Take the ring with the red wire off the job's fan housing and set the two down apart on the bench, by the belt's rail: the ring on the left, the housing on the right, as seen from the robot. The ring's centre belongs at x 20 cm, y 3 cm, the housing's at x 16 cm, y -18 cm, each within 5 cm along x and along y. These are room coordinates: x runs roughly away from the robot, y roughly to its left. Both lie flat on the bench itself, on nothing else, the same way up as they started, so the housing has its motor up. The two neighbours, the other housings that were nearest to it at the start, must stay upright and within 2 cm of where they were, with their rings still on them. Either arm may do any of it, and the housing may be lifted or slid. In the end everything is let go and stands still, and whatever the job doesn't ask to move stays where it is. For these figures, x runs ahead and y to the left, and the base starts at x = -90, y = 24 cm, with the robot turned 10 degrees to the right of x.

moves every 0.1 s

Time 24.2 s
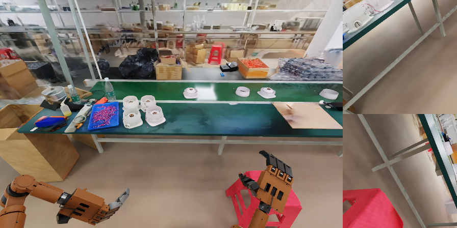C537 R605687362482579558402492481114e606647246 L404698343471528591595500530121e388646252 E500537

R501500501e500500501 B500500498
R503495506500502501500e501500504 L500502497
R507494510498504501500e503499507 L499502496
R510494515497506501500e505499511 L499501497
R512493518495507501500e506498514 L500501498
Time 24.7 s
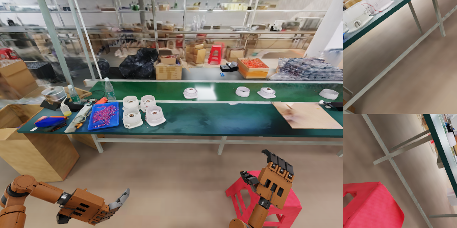C537 R609687366487583554401491489114e608647249 L404698343471528591595500530121e388646252 E500537

R512493521494507502500e508497515 L500501498
R512492523493507503500e509496518 L499501498
R510492524491506503500e510495519 L499501498
R505491524489505504500e511494520 L500501498
R500489524488503503500e511493521 L500501498
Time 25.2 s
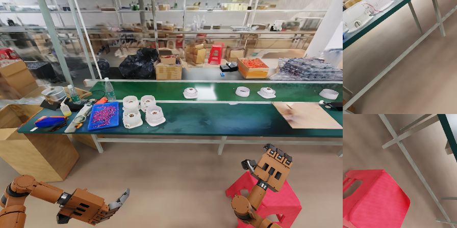C537 R615686376490592537401488503114e613644258 L404698343471528591595500530121e388646252 E500537

R494486525488501503500e512492523 L499501498
R489484524488499503500e512491523 L500501498
R484481522488496502500e513490522 L500501498
R479478520488493501500e513489521 L499501498
R477475518488491499500e513489521 L499501498
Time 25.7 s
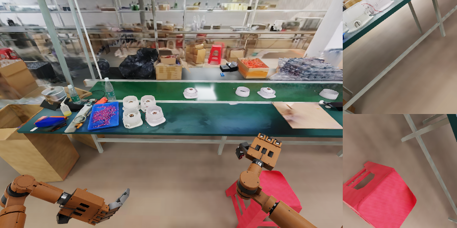C537 R608679386488599511401488500114e620640270 L404698343471528591595500530121e388646252 E500537

R474472516489490498500e512488521 L500502497
R473471513491489498500e511488519 L500501498
R472468511493487497500e511488517
R474469508494487495500e511488516
R476469505495488495500e509489515
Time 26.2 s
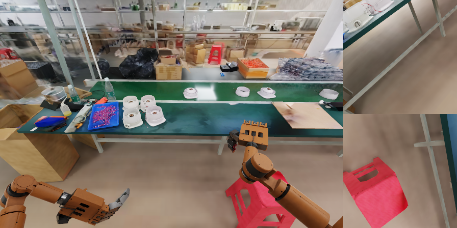C537 R595665391496600491402495480114e625634278 L404698343471528591595500530121e388646252 E500537

R478471504496489495500e507490513
R481474503497490495500e506491511
R485477502499492496500e505493508
R488483501500494498500e504495506
R493490500500497499500e502497504
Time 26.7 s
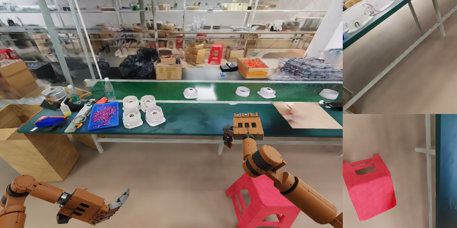C537 R587656391506599486406501465114e628630283 L404698343471528591595500530121e388646252 E500537

R497493501e500499502
R499495501
R499496501
R499496501
R499496501
R499497501
R499498501
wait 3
B504502505
B509503510
B513505514
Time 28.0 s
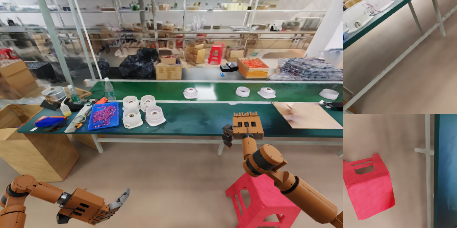C537 R586655392507599486407502464114e628630284 L403698344471528591595500530121e388646252 E500537

B517506514
B519508518
B519508520
B519508521
B519508521
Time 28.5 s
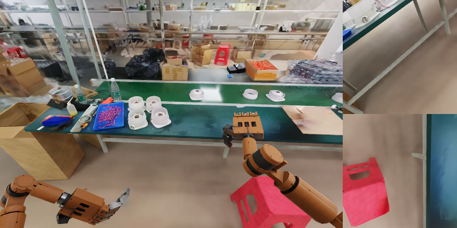C537 R588652388507599486407502464114e629626280 L404694340471528591595500530121e389642249 E500537

B519508521
B519508521
B519508520
B519507520
B519507520
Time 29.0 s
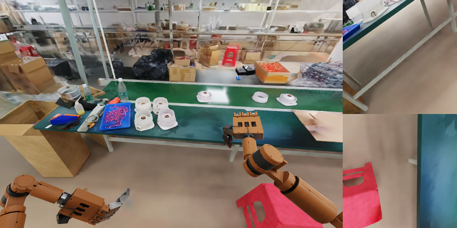C538 R586652388507599486407502463114e628626281 L403694339470528591595500531121e389642247 E500537

B518507521
B518508521
B518508521
B519508521
B519508521
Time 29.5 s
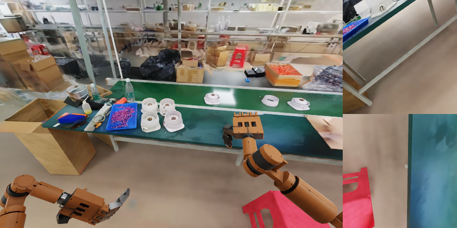C537 R586647393507599486407502464114e628622285 L403690344471528591595500530121e388637253 E500537

B519508521
B519507520
B519507520
B519507520
B519508520
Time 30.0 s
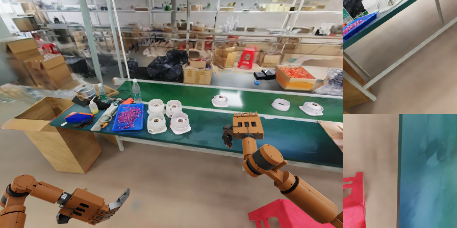C538 R587651388507599486407502463114e630625281 L405693338470528591595500531121e391641246 E500537

B519508521
B519508521
B519507521
B519507521
B519507520
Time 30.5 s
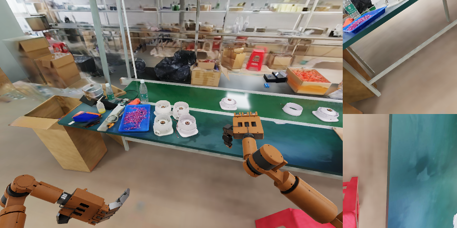C538 R587651391507599486407502463114e630625283 L404693340470528591595500532121e391641248 E500537

B519507520
B519508521
B519508521
B519508521
B519507520
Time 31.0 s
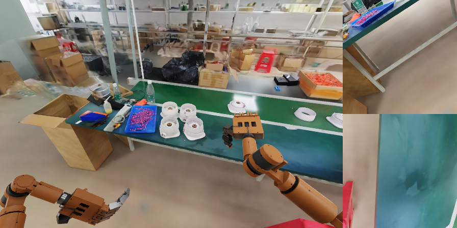C538 R587654386507599486407502464114e629629278 L404696337471528591595500530121e389644246 E500537

B519507521
B519507521
B519507520
B519508521
B519508521
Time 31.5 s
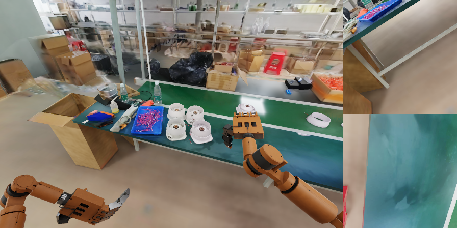C537 R585651391507599486407502463114e628626284 L402693339469528591595500532121e389641248 E500537

B519508521
B519507521
B519507520
B519507520
B519507520
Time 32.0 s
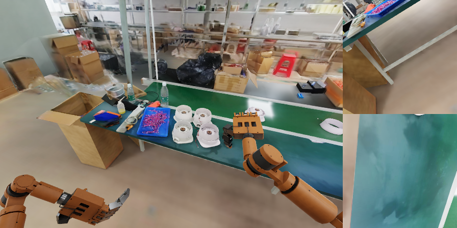C538 R588650388507599486407502464114e630625280 L405693339471528591595500530121e390641247 E500537

B519507520
B519507521
B519507521
B519507521
B519507521
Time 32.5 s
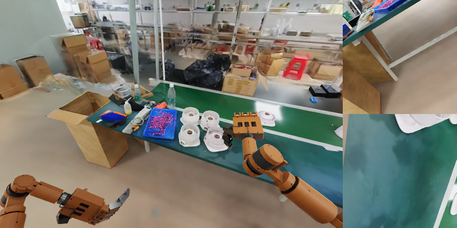C537 R588648390507599486407502464114e630623282 L405691342471528591595500530121e390638250 E500537

B519507521
B519507521
B519507520
B519507520
B519507520
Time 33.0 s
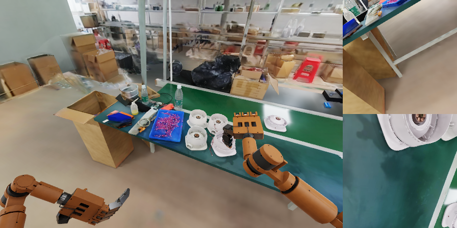C538 R589652387507599486407502463114e632626279 L406694336470528591595500532121e393642244 E500537

B519507521
B515505516
B510504511
B506502507
hold
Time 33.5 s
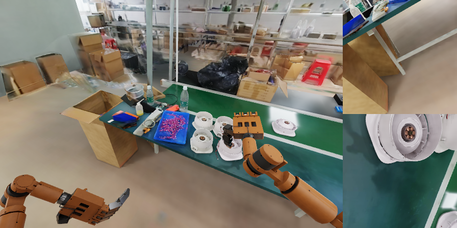C538 R591651386507599486407502464114e633626278 L408694337471528591595500530121e393642246 E500537

hold
hold
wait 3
R498505500
R496511500
R494513500
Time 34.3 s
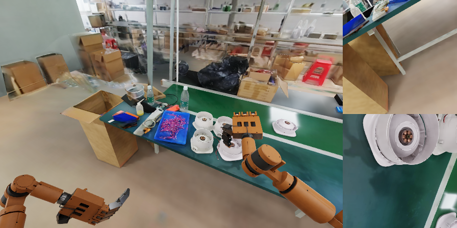C538 R590652387506599488407501464114e632626278 L408694337471528591595500530121e393642246 E500537

R495514500
R497514500
R499514500
R500515499
R500514499
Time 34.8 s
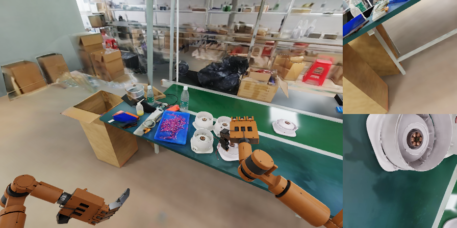C538 R589660387506599488407501464114e630628276 L408694337471528591595500530121e393642246 E500537

R501514500
R502514500
R501510500
R503504503500499499467
R505501507500499499467
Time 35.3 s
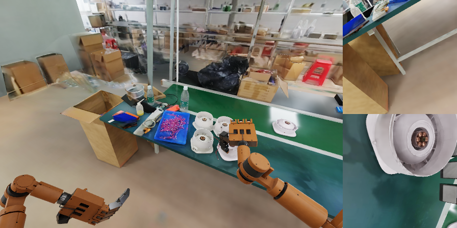C538 R589664388506599488407501464082e630629275 L408694337471528591595500530121e393642246 E500537

R504500507e498501499
R504498505e497502498
R503493500
R504489496
R505488495
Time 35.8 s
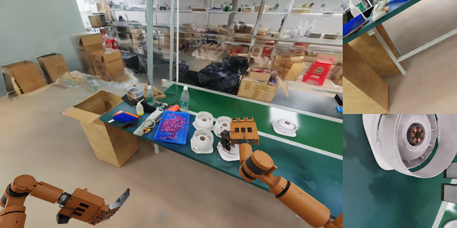C538 R591662388508599487407502463082e631629275 L408694337471528591595500530121e393642246 E500537

R505489495
R505488495
R503492497
R506494497
R510493495
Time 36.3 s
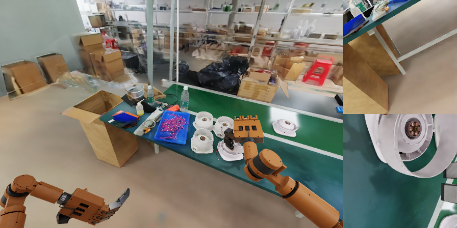C538 R594657386507599487407502463082e634628274 L408694337471528591595500530121e393642246 E500537

R512492495
R512493495
R512494495
R511493495
R510493496
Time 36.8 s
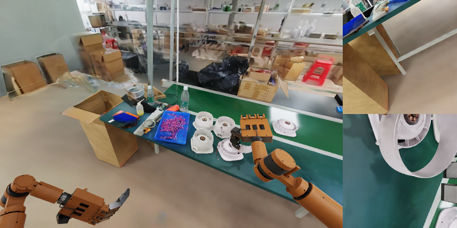C538 R600653384508599487407502463082e640626271 L408694337471528591595500530121e393642246 E500537

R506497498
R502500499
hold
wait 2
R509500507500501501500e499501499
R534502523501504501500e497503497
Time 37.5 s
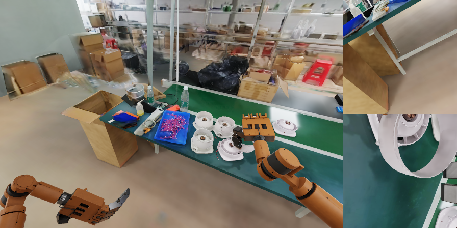C538 R603652386506599488407501464082e640626270 L408694337471528591595500530121e393642246 E500537

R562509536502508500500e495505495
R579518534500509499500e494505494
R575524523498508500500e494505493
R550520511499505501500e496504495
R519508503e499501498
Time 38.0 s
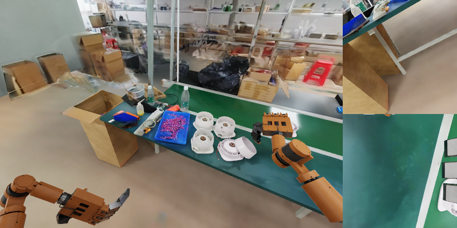C538 R637661398505599487403502477082e639628267 L408694338471528591595500530121e393642246 E500537

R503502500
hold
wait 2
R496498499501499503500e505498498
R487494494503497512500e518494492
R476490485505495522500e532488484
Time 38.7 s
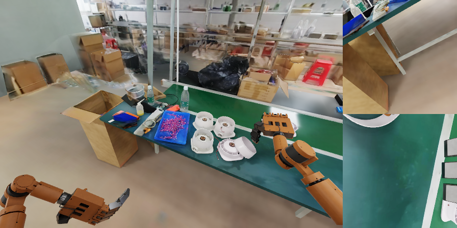C538 R632658397492599491404489473082e643626265 L408694337471528591595500530121e393642246 E500537

R468488475505494528500e541483477
R465491467502494529500e540481475
R469494465499495525500e534481477
R480498474498496515500e522487485
R494500490499498505500e508495494
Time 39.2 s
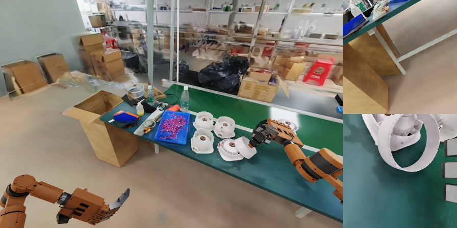C538 R617655383453588490419453465082e659619255 L408694337471528591595500530121e393642246 E500537

R500501498
hold
hold
hold
R500500500500501500534
R500499500500500500534
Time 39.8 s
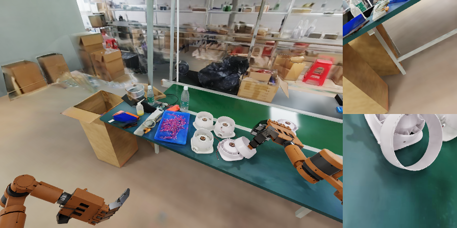C538 R617655382453588490419453465110e660619255 L408694337471528591595500530121e393642246 E500537

R501500500500500500510
hold
hold
hold
R499506499
R498512498
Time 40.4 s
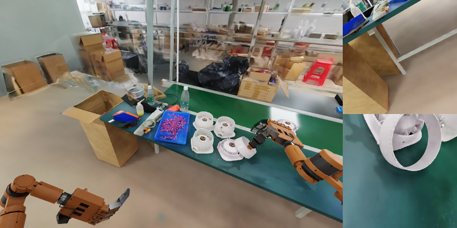C538 R617656382453588490419452465114e659619254 L408694337471528591595500530121e393642246 E500537

R498513498
R499512498
R496511499
R494512500
R493513500
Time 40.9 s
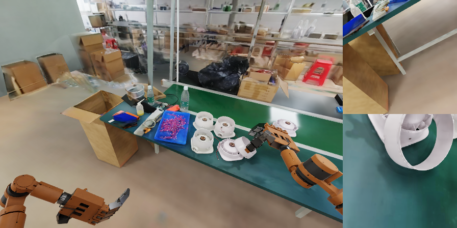C538 R615662382453588490419452465114e657622254 L408694337471528591595500530121e393642246 E500537

R494511500
R495510500
R495510500
R495510500
R497506500
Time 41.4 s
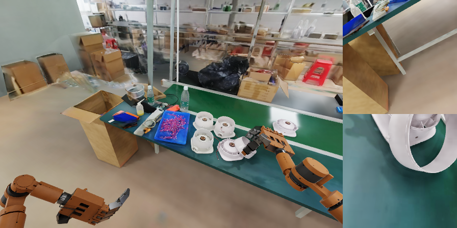C538 R612667382453588490419452465114e654624254 L408694337471528591595500530121e393642246 E500537

R501503503500500500467
R504502506500501500467
R503502505
R502501504
R502500504
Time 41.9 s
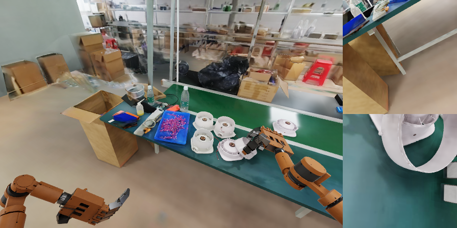C538 R613669384452587490419452466082e653624255 L408694337471528591595500530121e393642246 E500537

R502497502
R503494500
R503490500
R504487500
R504486500
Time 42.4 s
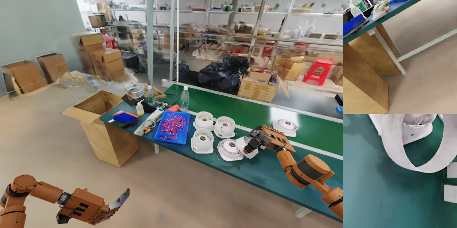C538 R615666384453588489419452466082e655623255 L408694337471528591595500530121e393642246 E500537

R503492500
R501498500
hold
hold
R505500504499500496500
R510502507499500492500
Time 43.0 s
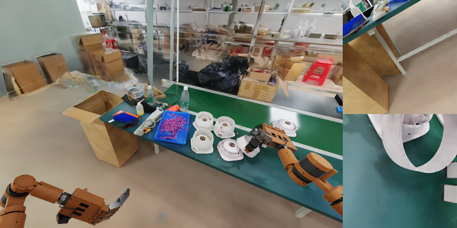C538 R616664385456589489417455466082e655622256 L408694337471528591595500530121e393642246 E500537

R509501508500499491500
R511502508500500491500
R510502509500500492500
R510502508499500493500
R509502507499500494500
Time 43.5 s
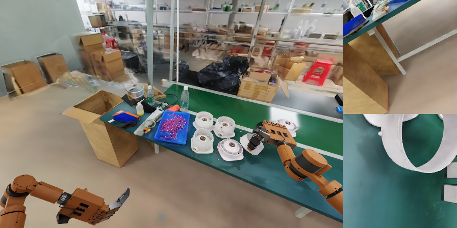C538 R623665389470595488411468466082e654621260 L408694337471528591595500530121e393642246 E500537

R508502508500500493500
R509503509500500492500
R510503510500500492500
R508502509500500494500
R507502509499500494500
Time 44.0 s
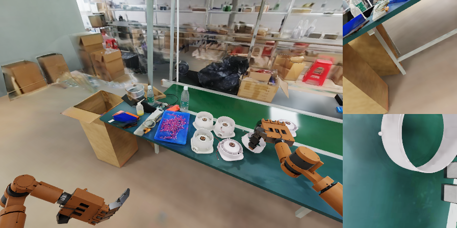C538 R628667393483598488408480467082e652621264 L408694337471528591595500530121e393642246 E500537

R508503510499500492500
R508504511500500492500
R507504509500500493500
R506504509500500493500
R506505511500500493500
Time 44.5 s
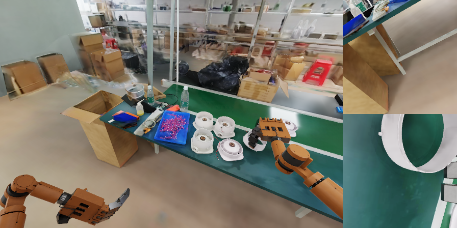C538 R632669398496599487406492467082e649622268 L408694337471528591595500530121e393642246 E500537

R506505511499500492500
R506504509499500493500
R504507507500500496500
R503511506
R503513505500500498500
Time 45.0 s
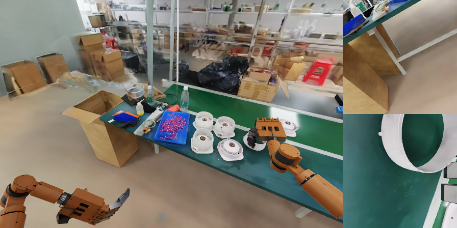C538 R635674402505599487405500467082e645622272 L408694337471528591595500530121e393642246 E500537

R502508503
R500506501
R499507501
R498505497500499500535
R497501493500499500535
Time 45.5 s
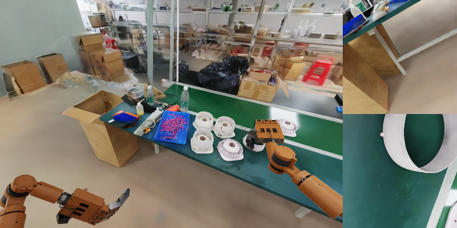C538 R634676403506599487406501467110e644623273 L408694337471528591595500530121e393642246 E500537

R497497493500500500510
R496495495
R497491498
R499487500
R500485500
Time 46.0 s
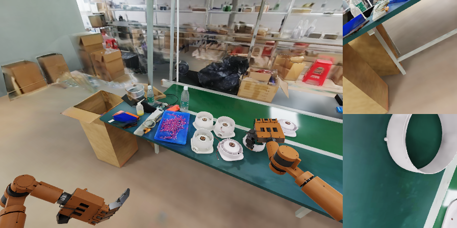C538 R632673400506599486406501466114e646623271 L408694337471528591595500530121e393642246 E500537

R500486500
R500491501
R500491501
R500488500
R499485500
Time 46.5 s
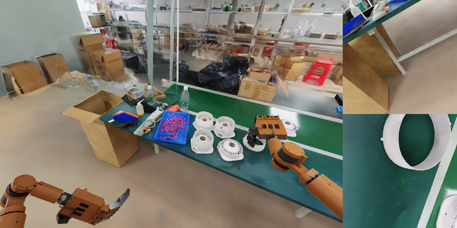C538 R632667400506599486406501466114e648621271 L408694337471528591595500530121e393642246 E500537

R499485500
R500491501
R500497501
hold
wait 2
R490498497e499501500
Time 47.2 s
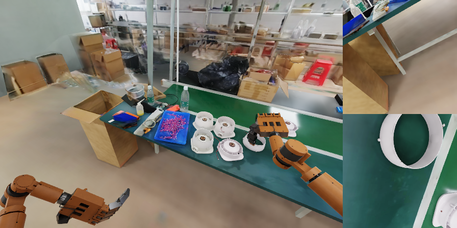C538 R632663400506599486406501467114e648621272 L408694337471528591595500530121e393642246 E500537

R463492490500496500500e496502501
R435486480501492500500e494504501
R416483469501490500500e491506502
R417483461500490500500e489506503
R431487461499491501500e491505502
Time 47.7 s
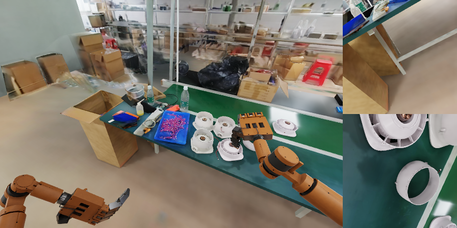C538 R598654387508599489412502453114e645622273 L408694337471528591595500530121e393642246 E500537

R458492473499495501500e494503501
R484497489e497501501
R497500498
hold
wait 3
R501506499
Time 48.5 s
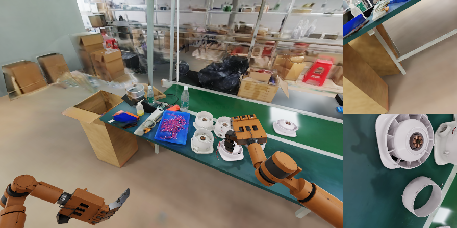C538 R589654382508599488413501450114e644623273 L408694337471528591595500530121e393642246 E500537

R501511499
R502514500
R501515499
R502514499
R502514499501499499500e495508490
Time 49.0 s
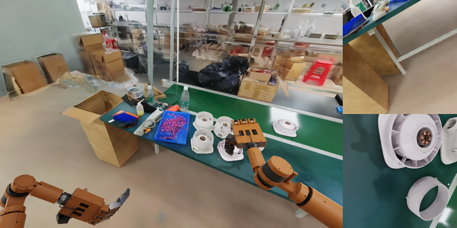C538 R591661381508599489413501451114e643625271 L408694337471528591595500530121e393642246 E500537

R501509500e495508490
R501509499
R501513499
R501514500
R501514500
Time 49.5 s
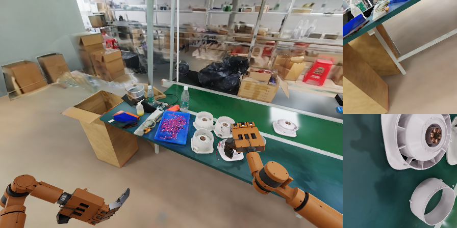C538 R592667381508599489413502450114e641628267 L408694337471528591595500530121e393642246 E500537

R501515499
R502514499e493507492
R501509500e493507493
R501510500
R501512500
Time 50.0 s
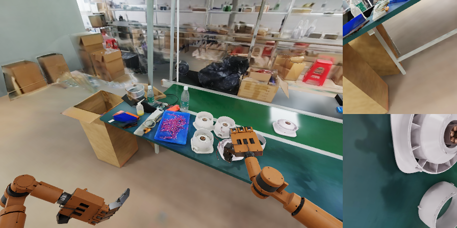C538 R592674381509599489413502450114e639630264 L408694337471528591595500530121e393642246 E500537

R501510500
R503504505500500500467
R505501510500500500467
R504500509
R503499506
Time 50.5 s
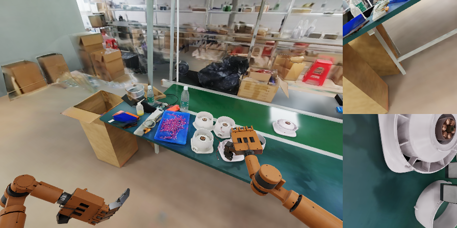C538 R594675384508599490413502450083e639629265 L408694337471528591595500530121e393642246 E500537

R505496500e501501495
R509495494e506501491
R509495492
R512494493
R511494494
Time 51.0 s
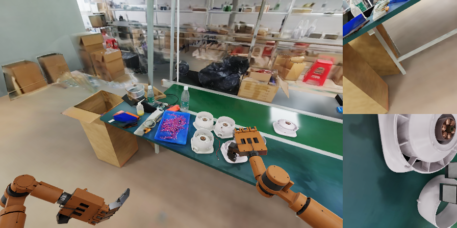C538 R598674381509599488414502450083e643629262 L408694337471528591595500530121e393642246 E500537

R509493494
R508491494
R509490495
R510490495
R509489495
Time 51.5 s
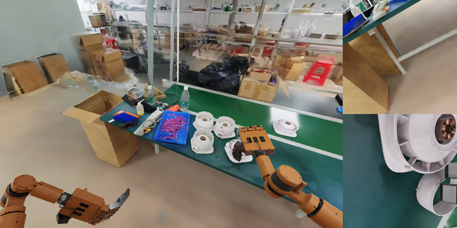C538 R602668379509599489414502450083e648627260 L408694337471528591595500530121e393642246 E500537

R507491496
R505490498
R503488499
R503486499
R503485499
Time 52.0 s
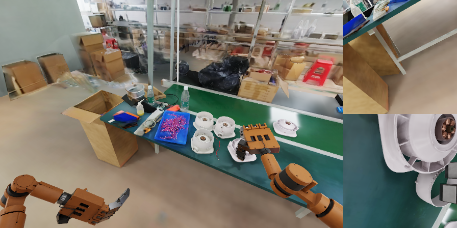C538 R605663377509599488414501450083e651625259 L408694337471528591595500530121e393642246 E500537

R503485500
R503485500
R502490500
R501496500
hold
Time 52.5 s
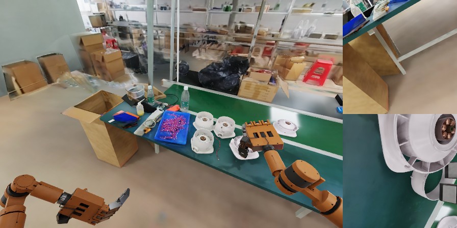C538 R606659377509599488414502450083e653623259 L408694337471528591595500530121e393642246 E500537

hold
hold
hold
R515500505500503500500e500500499
R555500515500511500500e502500494
R603500520500519500500e505499488
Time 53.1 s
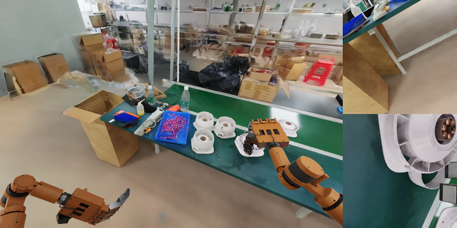C538 R615658383506599488409501458083e649623259 L403694338470528591595500531121e388642246 E500537

R639501514500525499500e508497484
R645504500500526500500e509496484
R625505488499522500500e508496487
R580504486499514500500e505497491
R532502493500505500500e502499496
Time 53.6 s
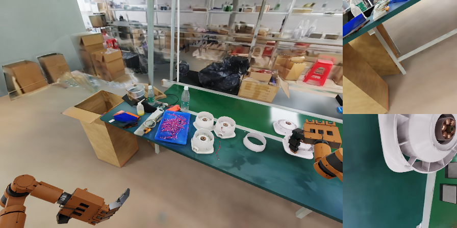C538 R676659381503599485400502495083e653622253 L403694338471528591595500530121e388642246 E500537

R504501499
hold
hold
hold
hold
R500506501
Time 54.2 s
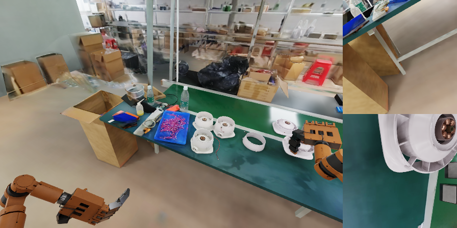C538 R680660380503599485400502494083e657621251 L408694337471528591595500530121e393642246 E500537

R500512500
R499513500
R501514500
R500515500
R500510500
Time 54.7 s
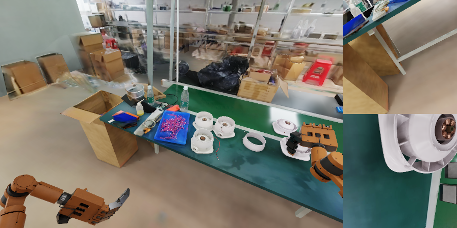C538 R680665381503599486400502494083e655623252 L408694337471528591595500530121e393642246 E500537

R500509500
R500512500500501501500
R500515500
R500515500
R500514500
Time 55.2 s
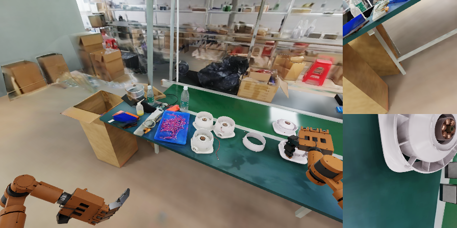C538 R680672381502599486400501495083e652625252 L408694337471528591595500530121e393642246 E500537

R500509500
R500507499
R500508500
R497505497500500500535
R495502493499500500535
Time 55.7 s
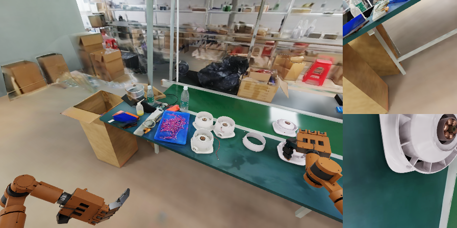C538 R679675381501599486400501495110e651626252 L408694337471528591595500530121e393642246 E500537

R495498494499500500510
R494495497
R497490499
R499487500
R500486500
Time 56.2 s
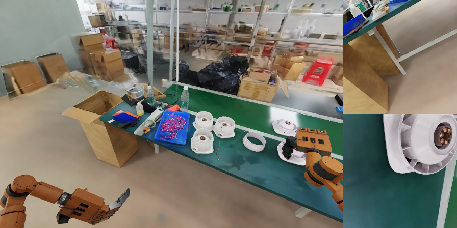C538 R677671379502599485400501494114e652625251 L408694337471528591595500530121e393642246 E500537

R500486500
R500486500
R500486500
R500486500
R500489500
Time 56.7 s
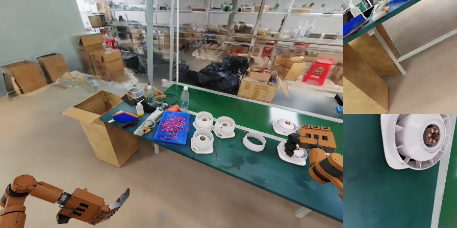C538 R677664379502599485400501494114e655624250 L408694337471528591595500530121e393642246 E500537

R500495500
hold
hold
hold
R503497493e505497493
R509489477502500500500e518489478
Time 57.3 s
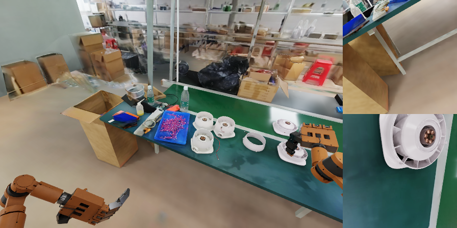C538 R677661377501599486400500494114e658621248 L407694337471528591595500530121e393642246 E500537

R512479460e531477462
R509476446500499498500e538465453
R498477445499497499500e536458455
R491482451498496499500e530457462
R492491468498497499500e518470477
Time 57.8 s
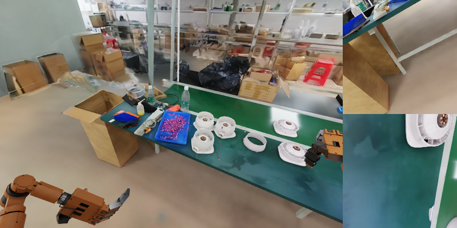C538 R673651355503599487401502490114e669606230 L403694338471528591595500531121e388642246 E500537

R498497486e507487490
R500500496
hold
hold
hold
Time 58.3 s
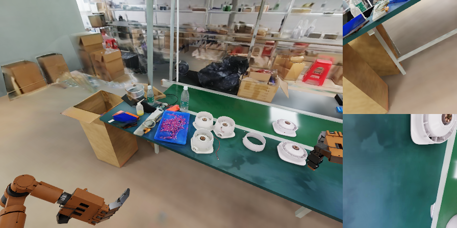C538 R677650351504599486401502490114e675602226 L408694337471528591595500530121e393642246 E500537

hold
hold
hold
hold
hold
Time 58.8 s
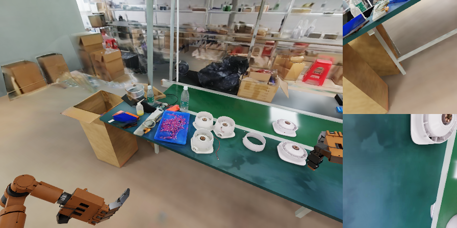C538 R677650351504599486401502490114e675602226 L408694337471528591595500530121e393642246 E500537

hold
hold
hold
hold
hold
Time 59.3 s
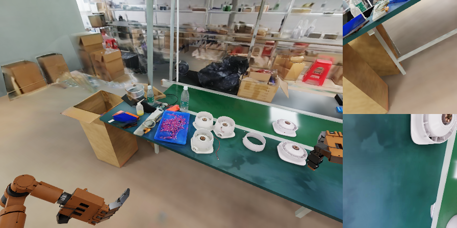C538 R677650351504599486401502490114e675602226 L408694337471528591595500530121e393642246 E500537

done
